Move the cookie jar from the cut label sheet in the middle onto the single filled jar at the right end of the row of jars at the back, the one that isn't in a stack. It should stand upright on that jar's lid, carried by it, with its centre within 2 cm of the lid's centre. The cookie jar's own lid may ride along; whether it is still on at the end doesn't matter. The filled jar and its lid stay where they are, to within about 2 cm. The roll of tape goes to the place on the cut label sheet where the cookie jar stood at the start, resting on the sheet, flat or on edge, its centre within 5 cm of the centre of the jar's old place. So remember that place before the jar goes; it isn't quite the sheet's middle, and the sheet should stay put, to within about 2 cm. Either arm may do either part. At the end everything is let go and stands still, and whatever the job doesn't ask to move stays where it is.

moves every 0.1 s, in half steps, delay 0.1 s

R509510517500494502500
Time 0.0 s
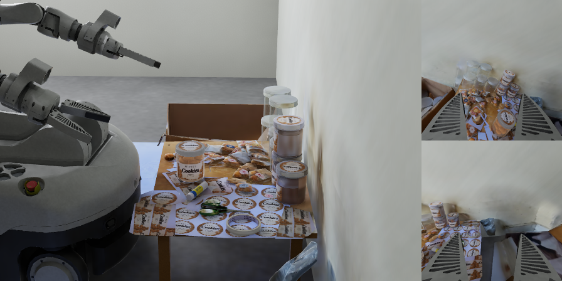C523 R439653628591536482480500402119e285603678 L465651754592534482493468406119e302605770

R518522533498488502500
R525532548499482504500
R528536556499480504500
R530536555499480504500
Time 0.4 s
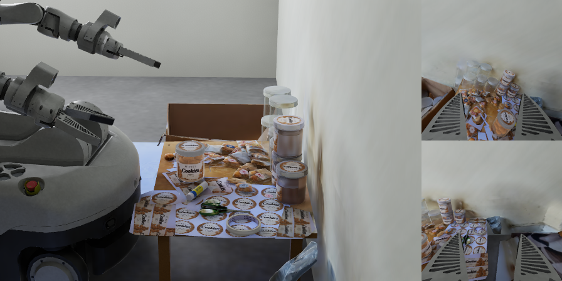C523 R443658635592538490489500401119e286608674 L465651754592534482493468406120e302605770

R532536555497480505500
R533536557497480505500
R533536557499478504500
R533536557499478504500
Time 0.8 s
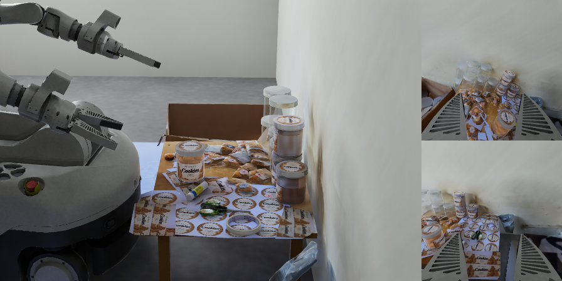C523 R449666646591542502503498400119e289616667 L465651754592534482493468406119e302605770

R533536557497480505500
R532536555497480505500
R532536555497478505500
R534536555497478505500
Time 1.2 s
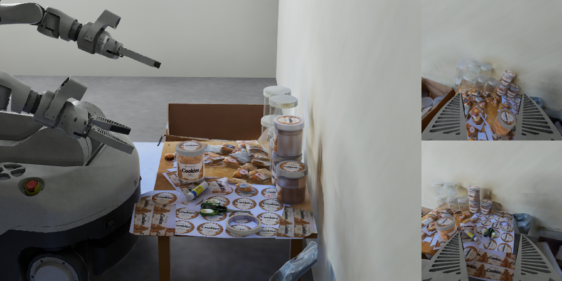C523 R454674658588545515518498402119e296626660 L465651754592534482493468406119e302605770

R534534555496480503500
R534534553496480503500
R532536553499480504500
R534536553497480505500
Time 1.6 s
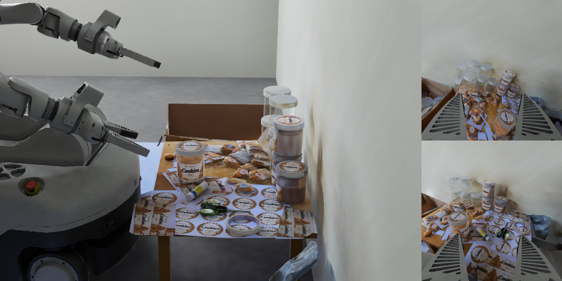C523 R460681670583548527532498405119e305634653 L465651754592534482493468406119e302605770

R534536553497480505500
R536536550497480505500
R535534548496480503500
R535534548496480503500
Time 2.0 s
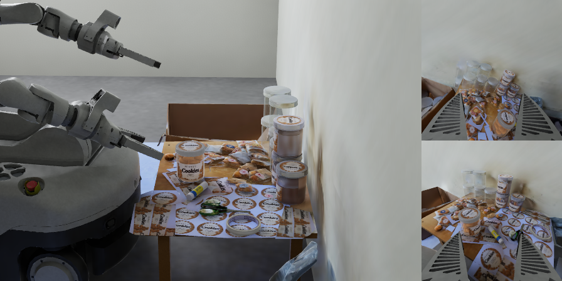C523 R466689682577551539546499411119e316642647 L465651754592534482493468406119e302605770

R536536550497478505500
R537534548497480505500
R537530544496482503500
R532528539496484503500
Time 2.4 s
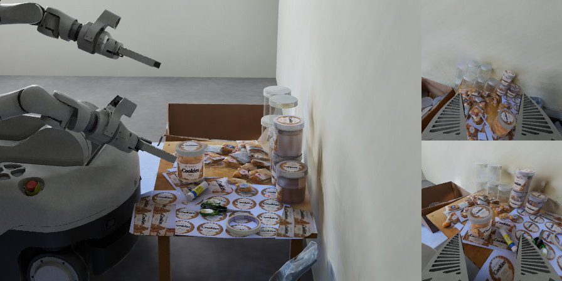C523 R472697693568555549559500419119e329647643 L465651754592534482493468406119e302605770

R528522529498486500500
R523516524498490500500
R518512521498492500500
R512506510
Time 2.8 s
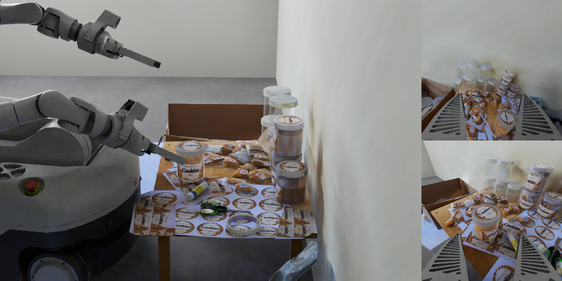C523 R476701700563556554566500424119e339649642 L465651754592534482493468406119e302605770

R510506508498496500500
R506506513500494500500
R510506510
R508506511500496500500
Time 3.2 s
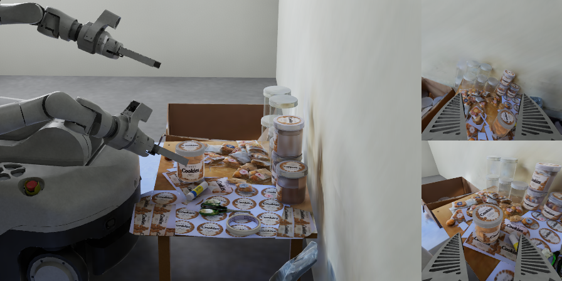C523 R477703702561557556568500426119e342650642 L465651754592534482493468406119e302605770

R506504513
R508502511500496500500
R506502511
R508502509498496500500
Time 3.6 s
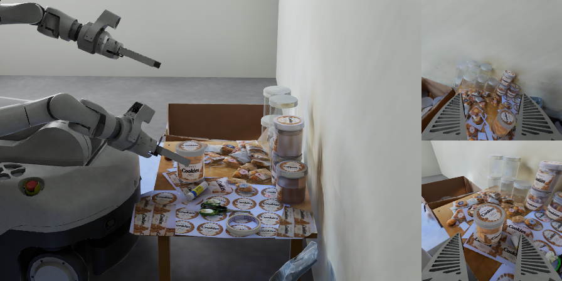C523 R478704704559557557569500428119e345650642 L465651754592534482493468406119e302605770

R505502505
R504500499
hold
hold
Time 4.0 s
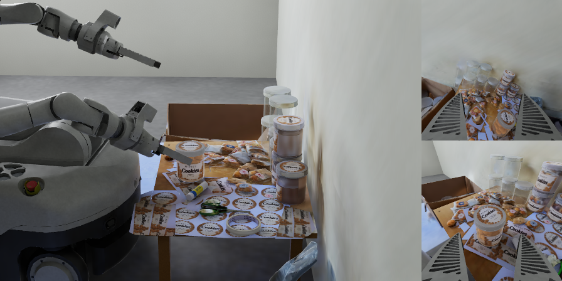C523 R479704705558557558570500429119e347651642 L465651754592534482493468406119e302605770

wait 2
R513514514
R525528528
R541534535502502498492
R548534540502502498492
R531518527
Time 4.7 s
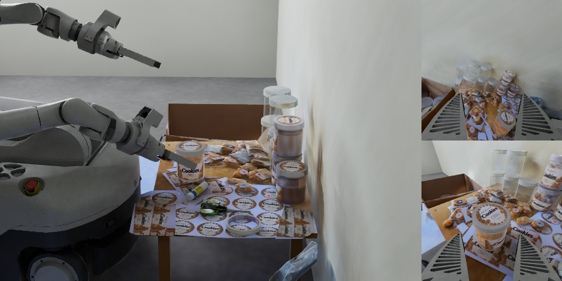C523 R483711711558558558570500429113e351651645 L465651754592534482493468406119e302605770

R528512519
R529520523
R527518524500500500492
R521510516500500498492
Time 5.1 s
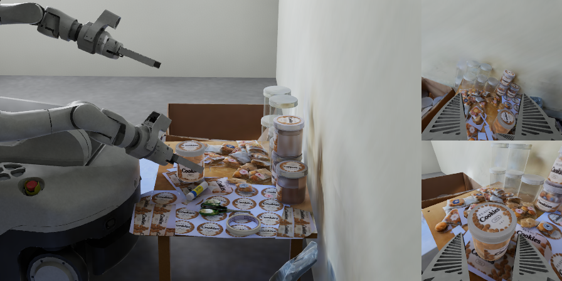C523 R488716715558558558570500429109e356652649 L465651754592534482493468406119e302605770

R514502508500500498460
R507498503500500498463
R504498501502500500480
R502498502502500500480
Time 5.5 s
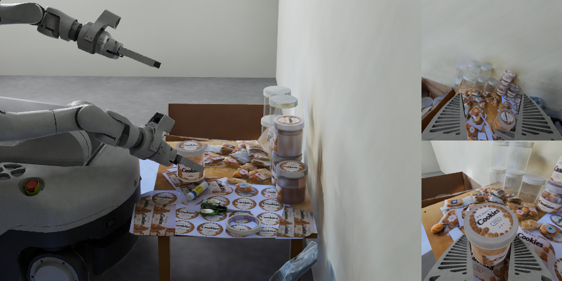C523 R490717717558558557571500429087e359652651 L465651754592534482493468406119e302605770

R502496502500500500480
R502478502
R502460502
R502436502
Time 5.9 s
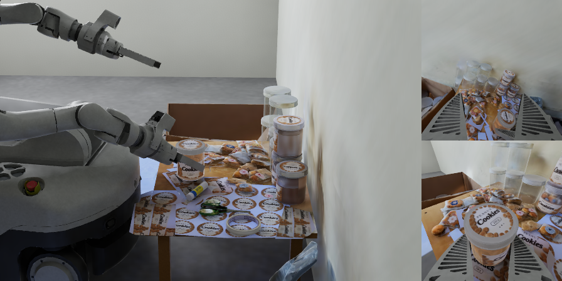C523 R490715717558558558571500429087e359652651 L465651754592534482493468406119e302605770

R502422498
R503430495
R503446495
R505470493
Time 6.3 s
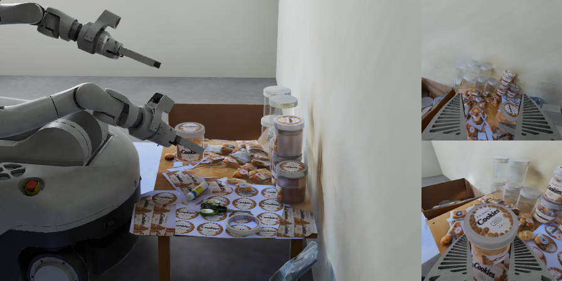C523 R490702718557558558571500429087e359652650 L465651754592534482493468406119e302605770

R505488495
R505496495
R505496495
R503498495
R503498495
R504498497
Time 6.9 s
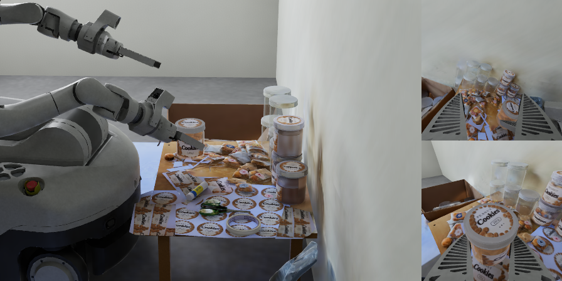C523 R490699718558558558571500429087e360652650 L465651754592534482493468406119e302605770

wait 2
R517492483502504500490
R534486465502506500490
R543484458500508500490
R547484457500508500490
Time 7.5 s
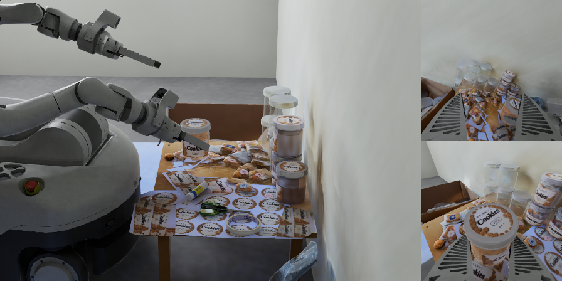C523 R495697712560557556568499427087e362651649 L465651754592534482493468406119e302605770

R549482455502508500490
R528490475
R528490477500506502490
R538488465500508502490
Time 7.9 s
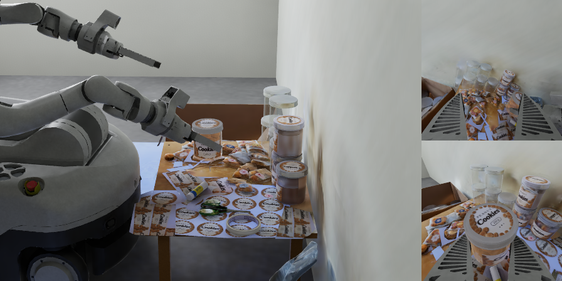C523 R503695704563557552564499424087e367651648 L465651754592534482493468406119e302605770

R553480454502508502490
R532488474
R532488474502506500490
R540488464502508500490
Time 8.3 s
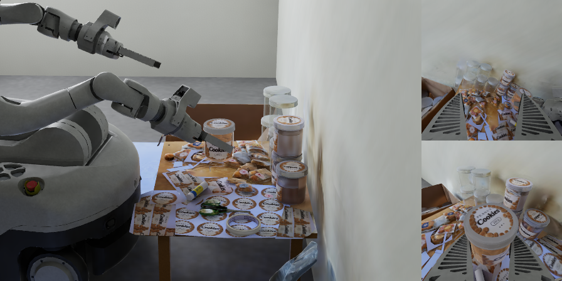C523 R511692696565557549561499420087e373649647 L465651754592534482493468406119e302605770

R550482452500508500490
R531486472
R532488474502506502490
R543488466502508502490
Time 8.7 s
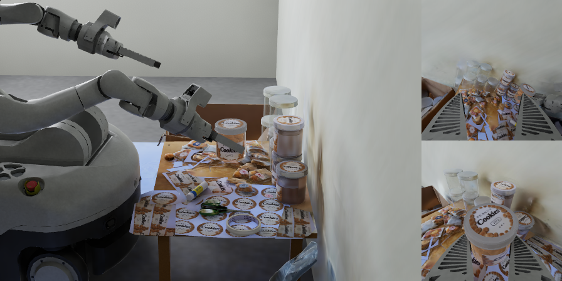C523 R519689688568557546557499418087e379648647 L465651754592534482493468406119e302605770

R555482457500510500490
R536488475500506500490
R541490482502506502490
R555492480502508502490
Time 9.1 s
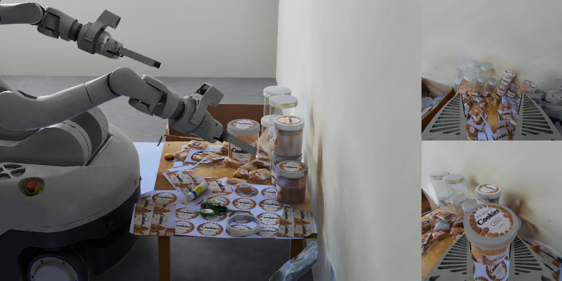C523 R528687681570558542552499415087e386645647 L465651754592534482493468406119e302605770

R569486475502508500490
R545488488
R548490497
R564496505502502500490
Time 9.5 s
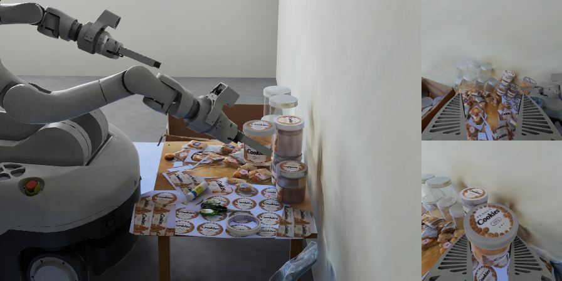C523 R538686677571558539549500413087e395641648 L465651754592534482493468406119e302605770

R577494510502504500490
R549492513
R546494516
R552502517500502498490
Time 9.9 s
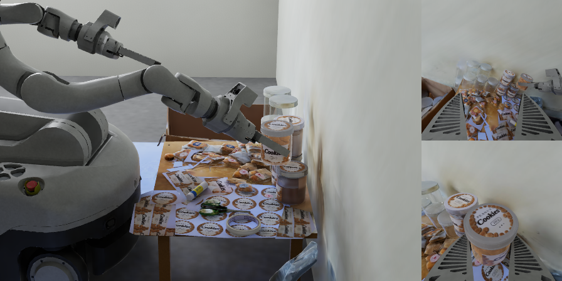C523 R550686677572558538546500411087e405635651 L465651754592534482493468406119e302605770

R554498519
R542496519
R531504513
R523510512
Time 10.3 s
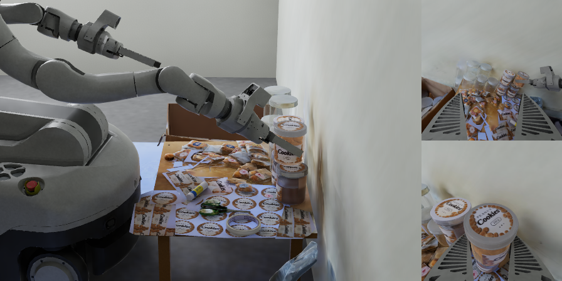C523 R558686678573557537545500411087e412628654 L465651754592534482493468406119e302605770

R518512511
R512506510
R505506507
R501510508
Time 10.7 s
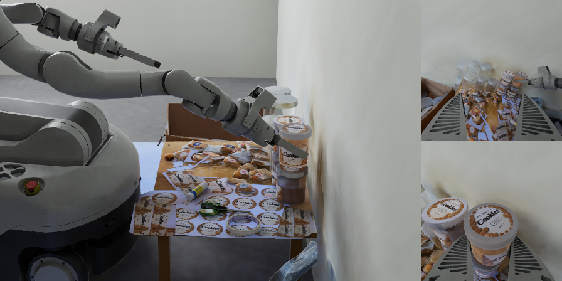C523 R561689679573557537545500411087e416624656 L465651754592534482493468406119e302605770

R499512508
R499510508
R501510506
R501512506
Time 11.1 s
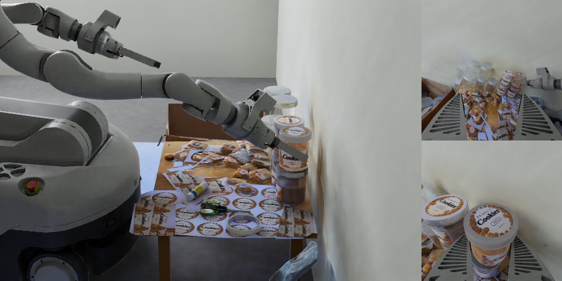C523 R561691679573557537546500411087e416624656 L465651754592534482493468406119e302605770

R501508506
R499502506
R499500506
R499500506
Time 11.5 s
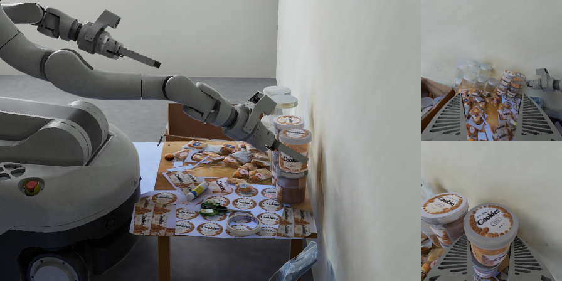C523 R562692680573557537546499411087e417623656 L465651754592534482493468406119e302605770

R499504506
R497504507
R499500504
hold
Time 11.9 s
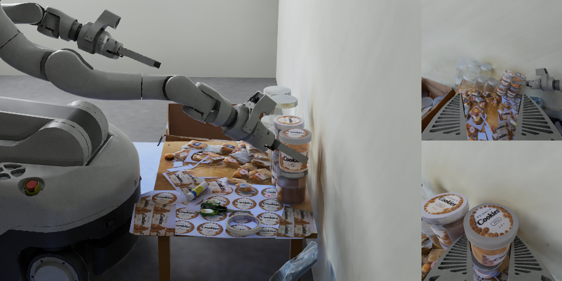C523 R562692680573557537546499411087e416623656 L465651754592534482493468406119e302605770

R498504500
R498504500
R498504500500502502514
R498502500500502502513
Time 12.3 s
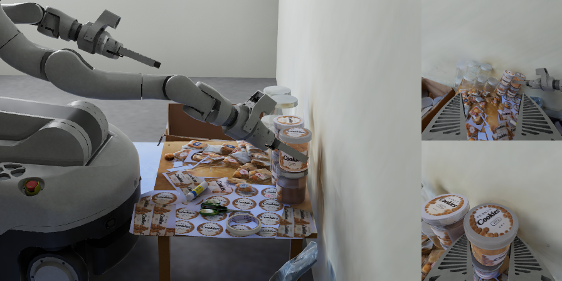C523 R562692680573557537546500411087e416623657 L465651754592534482493468406119e302605770

R500500500500500500512
hold
hold
hold
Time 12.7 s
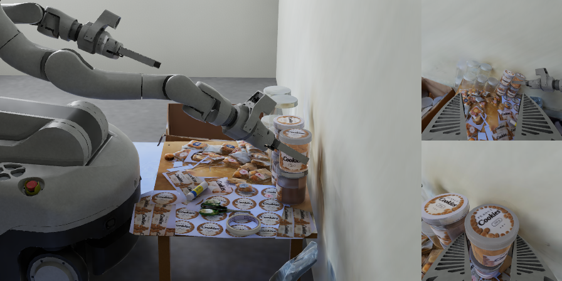C523 R562692680573557537545500411098e416624656 L465651754592534482493468406119e302605770

hold
R475494488
R453490476
R436502463
R431508456
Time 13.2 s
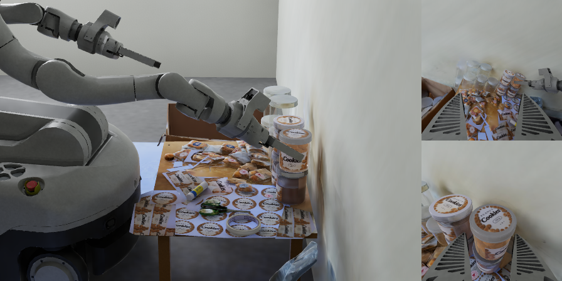C523 R556689678573557538546500411098e410630654 L465651754592534482493468406119e302605770

R431508454
R455508467
R463520462497508507486
R460524450498514511486
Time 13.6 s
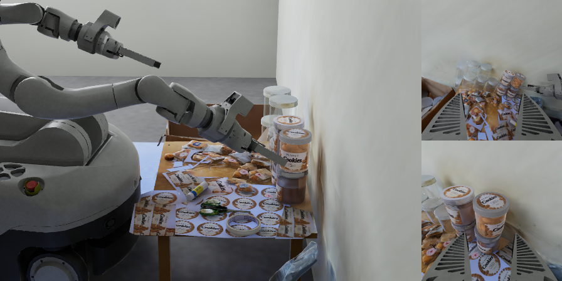C523 R546690671573558537545500411095e400638649 L465651754592534482493468406119e302605770

R454528439496516513493
R468520459495510507500
R472522458495510507487
R468530445496514511487
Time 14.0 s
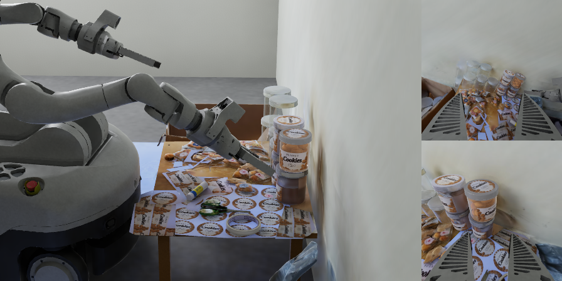C523 R539694663572563530538501407080e395641648 L465651754592534482493468406119e302605770

R461534434496516513493
R474522458497512507500
R474522456495512507486
R466528447496514511486
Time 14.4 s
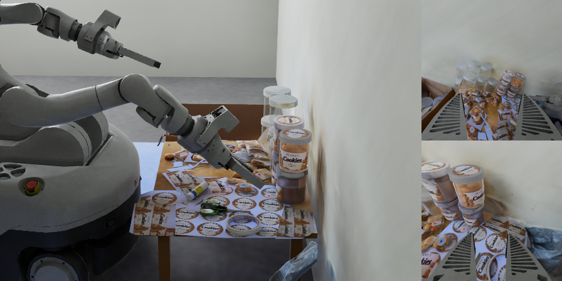C523 R533699654570568522529502404066e392643647 L465651754592534482493468406119e302605770

R462532438496516511494
R476522458497510507500
R474524458498510509486
R471524450496512509486
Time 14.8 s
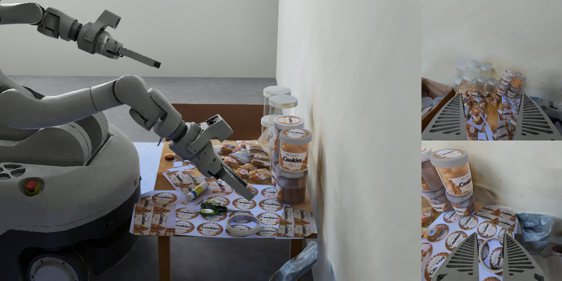C523 R527704645567572516521502402051e390644647 L465651754592534482493468406119e302605770

R471524450496512509493
R474520460497510507500
R482514467497508505500
R485512474497506505493
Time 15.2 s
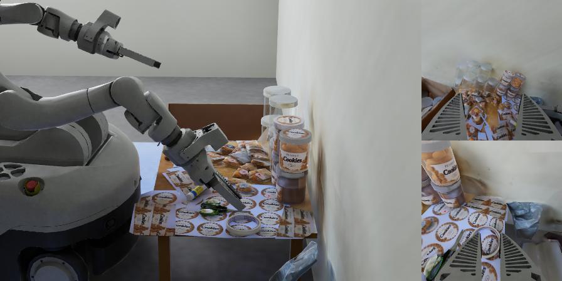C523 R522708637564576510514501401040e389644647 L465651754592534482493468406119e302605770

R487510476499506504493
R490508477499506504500
R491508481
R493506483498504502500
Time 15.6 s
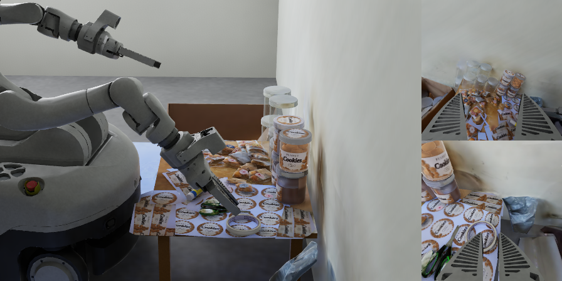C523 R520709634563578508511501401033e389644647 L465651754592534482493468406119e302605770

R492506481
R491508483496504503500
R491508483
R494504487
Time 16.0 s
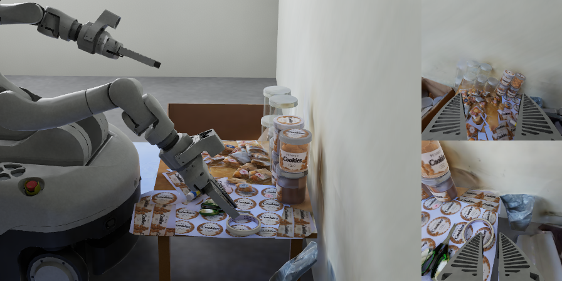C523 R519711632562578506510500400033e389644647 L465651754592534482493468406119e302605770

R496502489
R496502491
R499500492
R499500494e503498508
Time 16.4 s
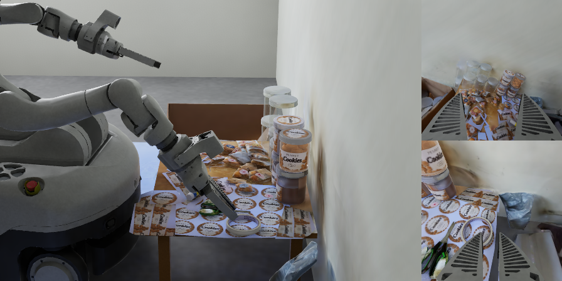C523 R518711632562579506509500400033e388644647 L465651754592534482493468406119e302605770

R499498494
hold
R501500496
R499500496
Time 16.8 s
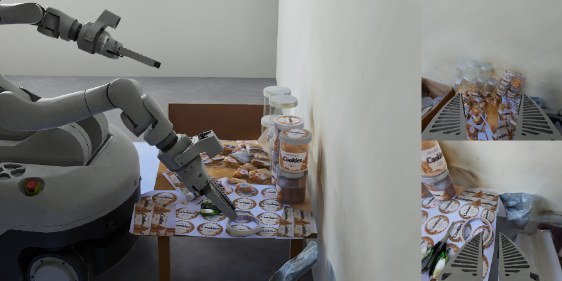C523 R518711631562579506509500400033e388644648 L465651754592534482493468406119e302605770

hold
hold
hold
hold
R513520502
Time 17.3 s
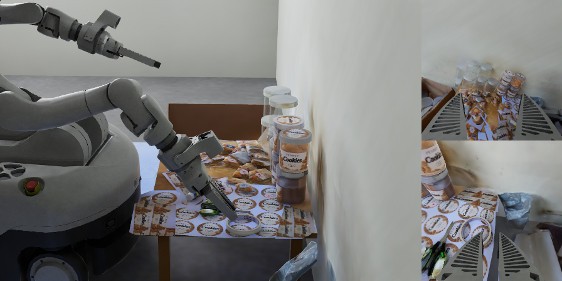C523 R518711631562579505509500400033e389644648 L465651754592534482493468406119e302605770

R527538503
R537542501500502500495
R539538503500502500495
R533526502
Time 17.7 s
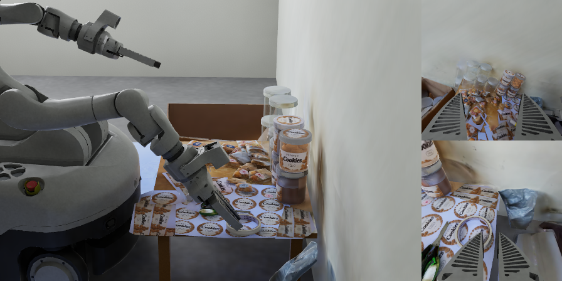C523 R522719631561579505508500400030e392643649 L465651754592534482493468406119e302605770

R527516501
R518508501
R514504501
R511498502500500498471
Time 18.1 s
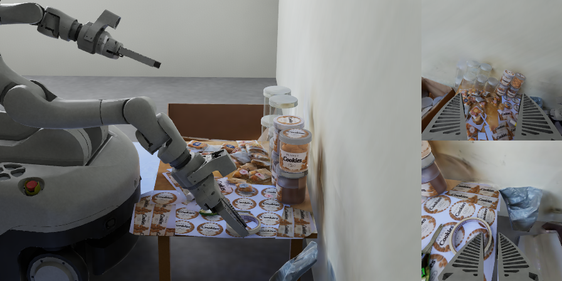C523 R525724631561579505508500400028e396640650 L465651754592534482493468406119e302605770

R508496501500500498471
R506496501500500498491
R504496501500500500493
R504496501502500500493
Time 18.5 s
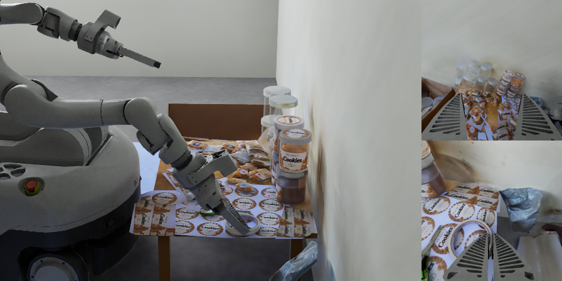C523 R526723631561579505508499400007e396640651 L465651754592534482493468406119e302605770

R504498501502500500493
R501472506
R501442508
R495434517
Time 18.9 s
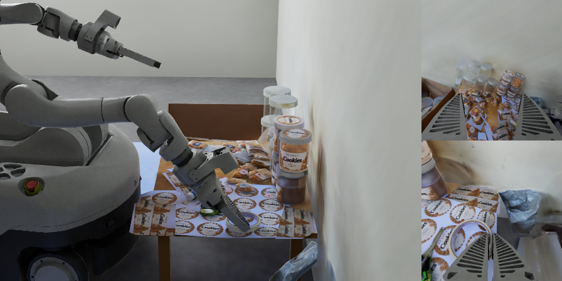C523 R527719632561579505508500400007e397640650 L465651754592534482493468406119e302605770

R487440527
R487468521
R494494509
R494506501
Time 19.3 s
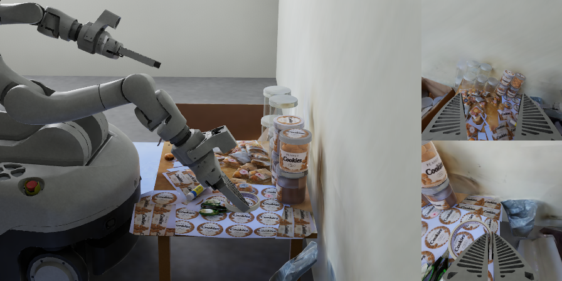C523 R526709635562578505508501400007e396641651 L465651754592534482493468406119e302605770

R494506501
R494506501
R496504501
hold
hold
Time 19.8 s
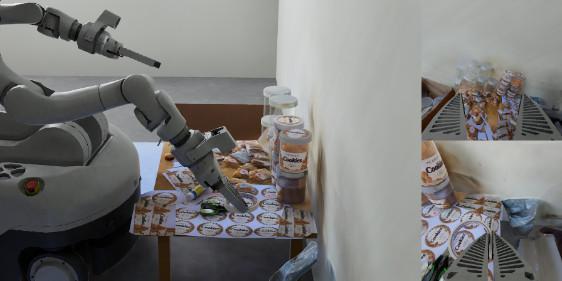C523 R525710635561579505508500400007e395641651 L465651754592534482493468406119e302605770

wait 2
R490500524500498500493
R480502546500496500493
R471504564
R467504567500496500493
R466504571
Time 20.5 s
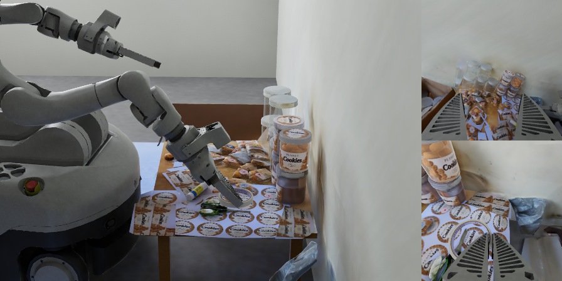C523 R521710644561579506510500401007e391643655 L465651754592534482493468406119e302605770

R476504545500498500493
R476504549500496500493
R474502556
R468504569500496502493
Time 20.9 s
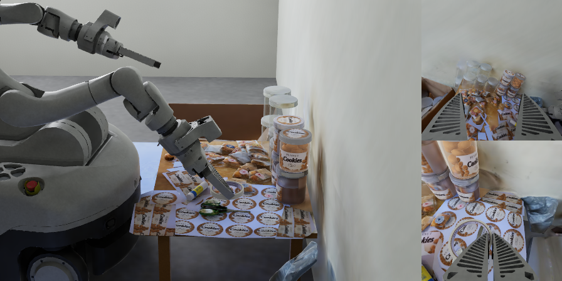C523 R516710655561579508513499401007e386645660 L465651754592534482493468406119e302605770

R476504549
R478502547502496500493
R474502556
R467504567500496500493e467500543
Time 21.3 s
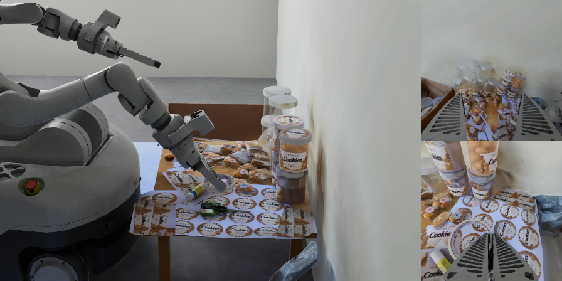C523 R511710666561579510516500401007e381646665 L465651754592534482493468406119e302605770

R476504549
R476502555502496502493
R472502560
R469502567502496500493
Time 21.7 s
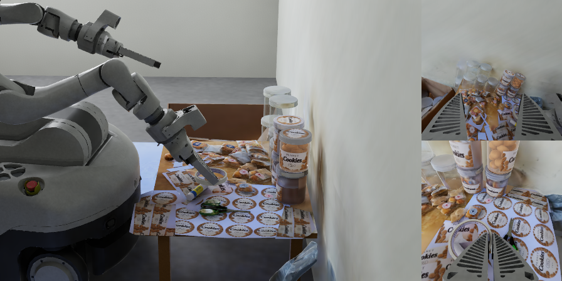C523 R506710678561579511519499402007e376646671 L465651754592534482493468406119e302605770

R476502547
R478502545500498500493
R476500557500496500493
R470502570
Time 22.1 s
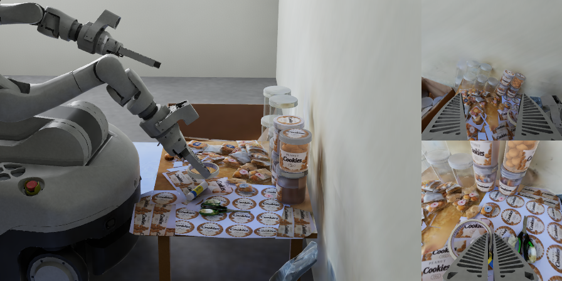C523 R501711689560579513521500402007e371645676 L465651754592534482493468406119e302605770

R480502544
R478504549500496500493
R478506557
R474510560502496500493
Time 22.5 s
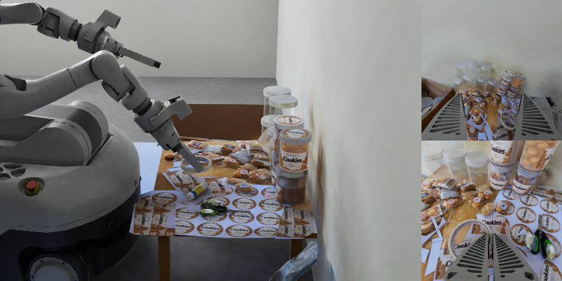C523 R496711700560579514524500403007e367644681 L465651754592534482493468406119e302605770

R482508536
R491520518
R495530515
R493534516
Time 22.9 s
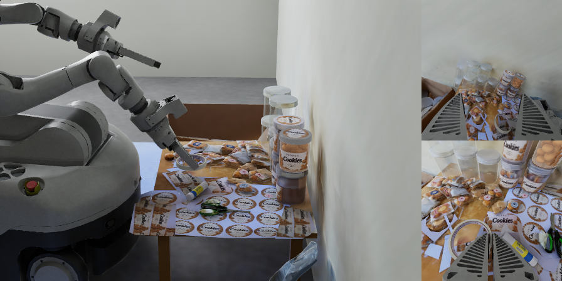C523 R493714707559579516525500403007e364643684 L465651754592534482493468406119e302605770

R496522511e496506491
R499518506e499508484
R504516499
R504514501
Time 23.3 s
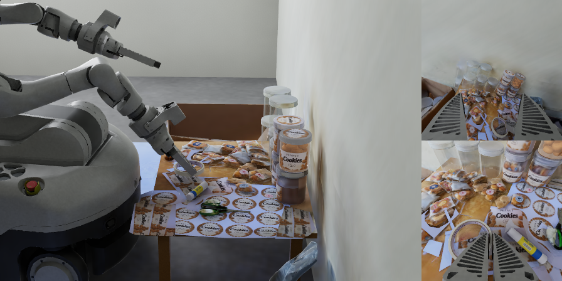C523 R492719708559579516525500403007e363644683 L465651754592534482493468406119e302605770

R504512501
R502512502
R502512500
R502512498e501506486
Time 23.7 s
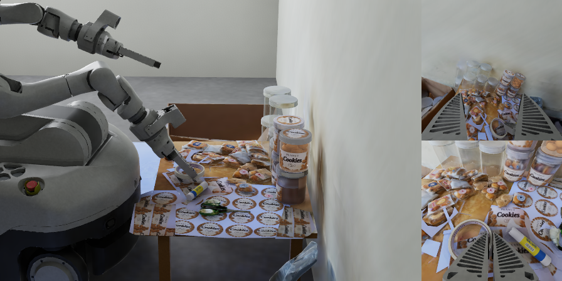C523 R492722709559579516526500403007e363644682 L465651754592534482493468406119e302605770

R502512498e503508483
R506506497
R506500501
hold
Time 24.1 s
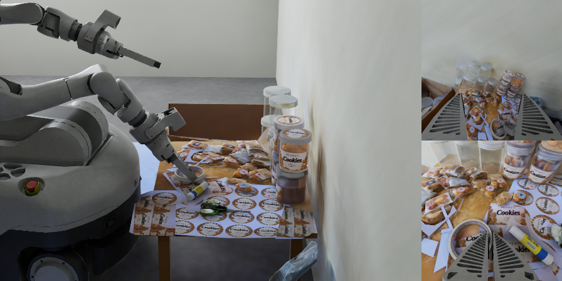C523 R492724708559579516525500403007e363645681 L465651754592534482493468406119e302605770

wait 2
R502500500500500500522
R500500500500500500522
R500500502500500498517
hold
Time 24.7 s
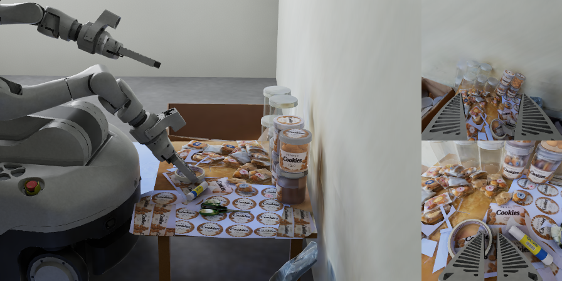C523 R492724708559579515525500403026e363645681 L465651754592534482493468406119e302605770

hold
hold
hold
R489474498
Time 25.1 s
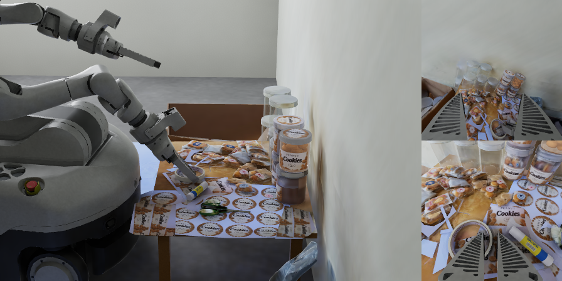C523 R492724708560579515525500403027e362645680 L465651754592534482493468406119e302605770

R481446495
R465418488502500489500
R454402482506500477500
R450418481506500477500
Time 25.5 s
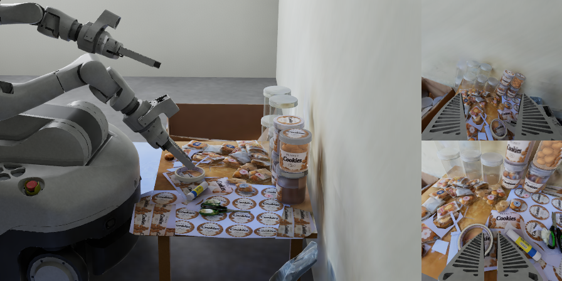C523 R488710708564575517526500403027e356646679 L465651754592534482493468406119e302605770

R458438483503500481500
R478468490501500492500
R491492494
R499498496
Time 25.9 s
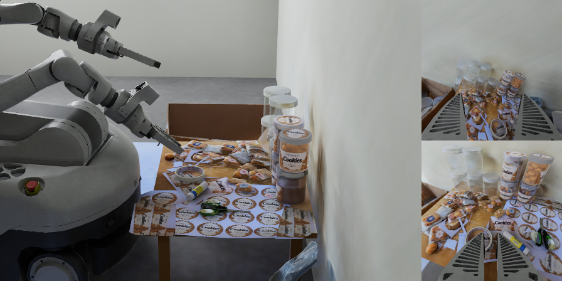C523 R482700706572567519526500403027e342647675 L465651754592534482493468406119e302605770

R499500496
R499500496
R501500496
R500500498
hold
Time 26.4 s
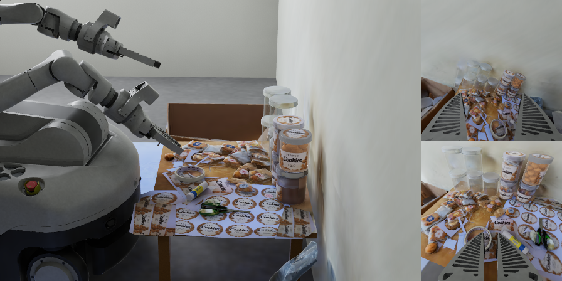C523 R482700706572567519526500403027e342647675 L465651754592534482493468406119e302605770

hold
hold
hold
hold
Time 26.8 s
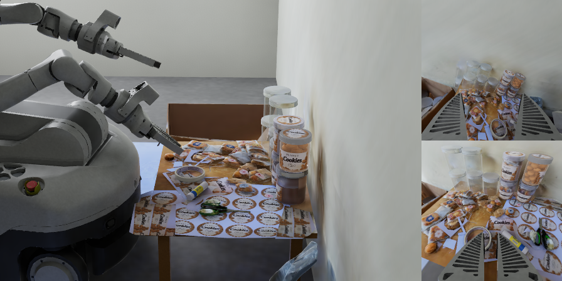C523 R482700706572567519526500403027e342647675 L465651754592534482493468406119e302605770

hold
hold
hold
hold
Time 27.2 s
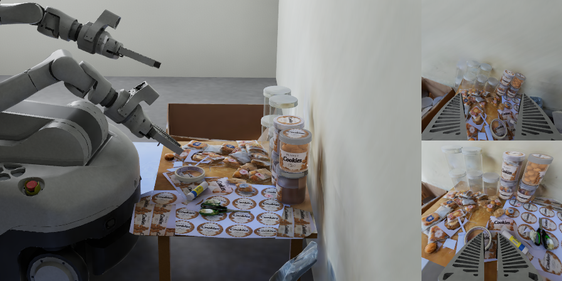C523 R482700706572567519526500403027e342647675 L465651754592534482493468406119e302605770

hold
hold
hold
hold
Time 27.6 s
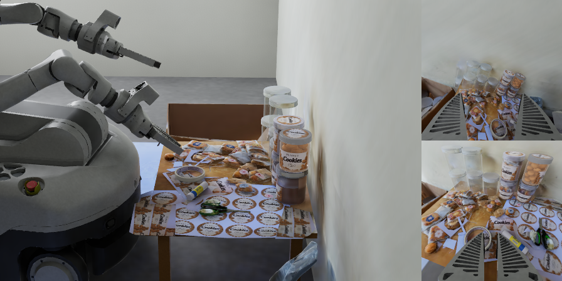C523 R482700706572567519526500403027e342647675 L465651754592534482493468406119e302605770

done
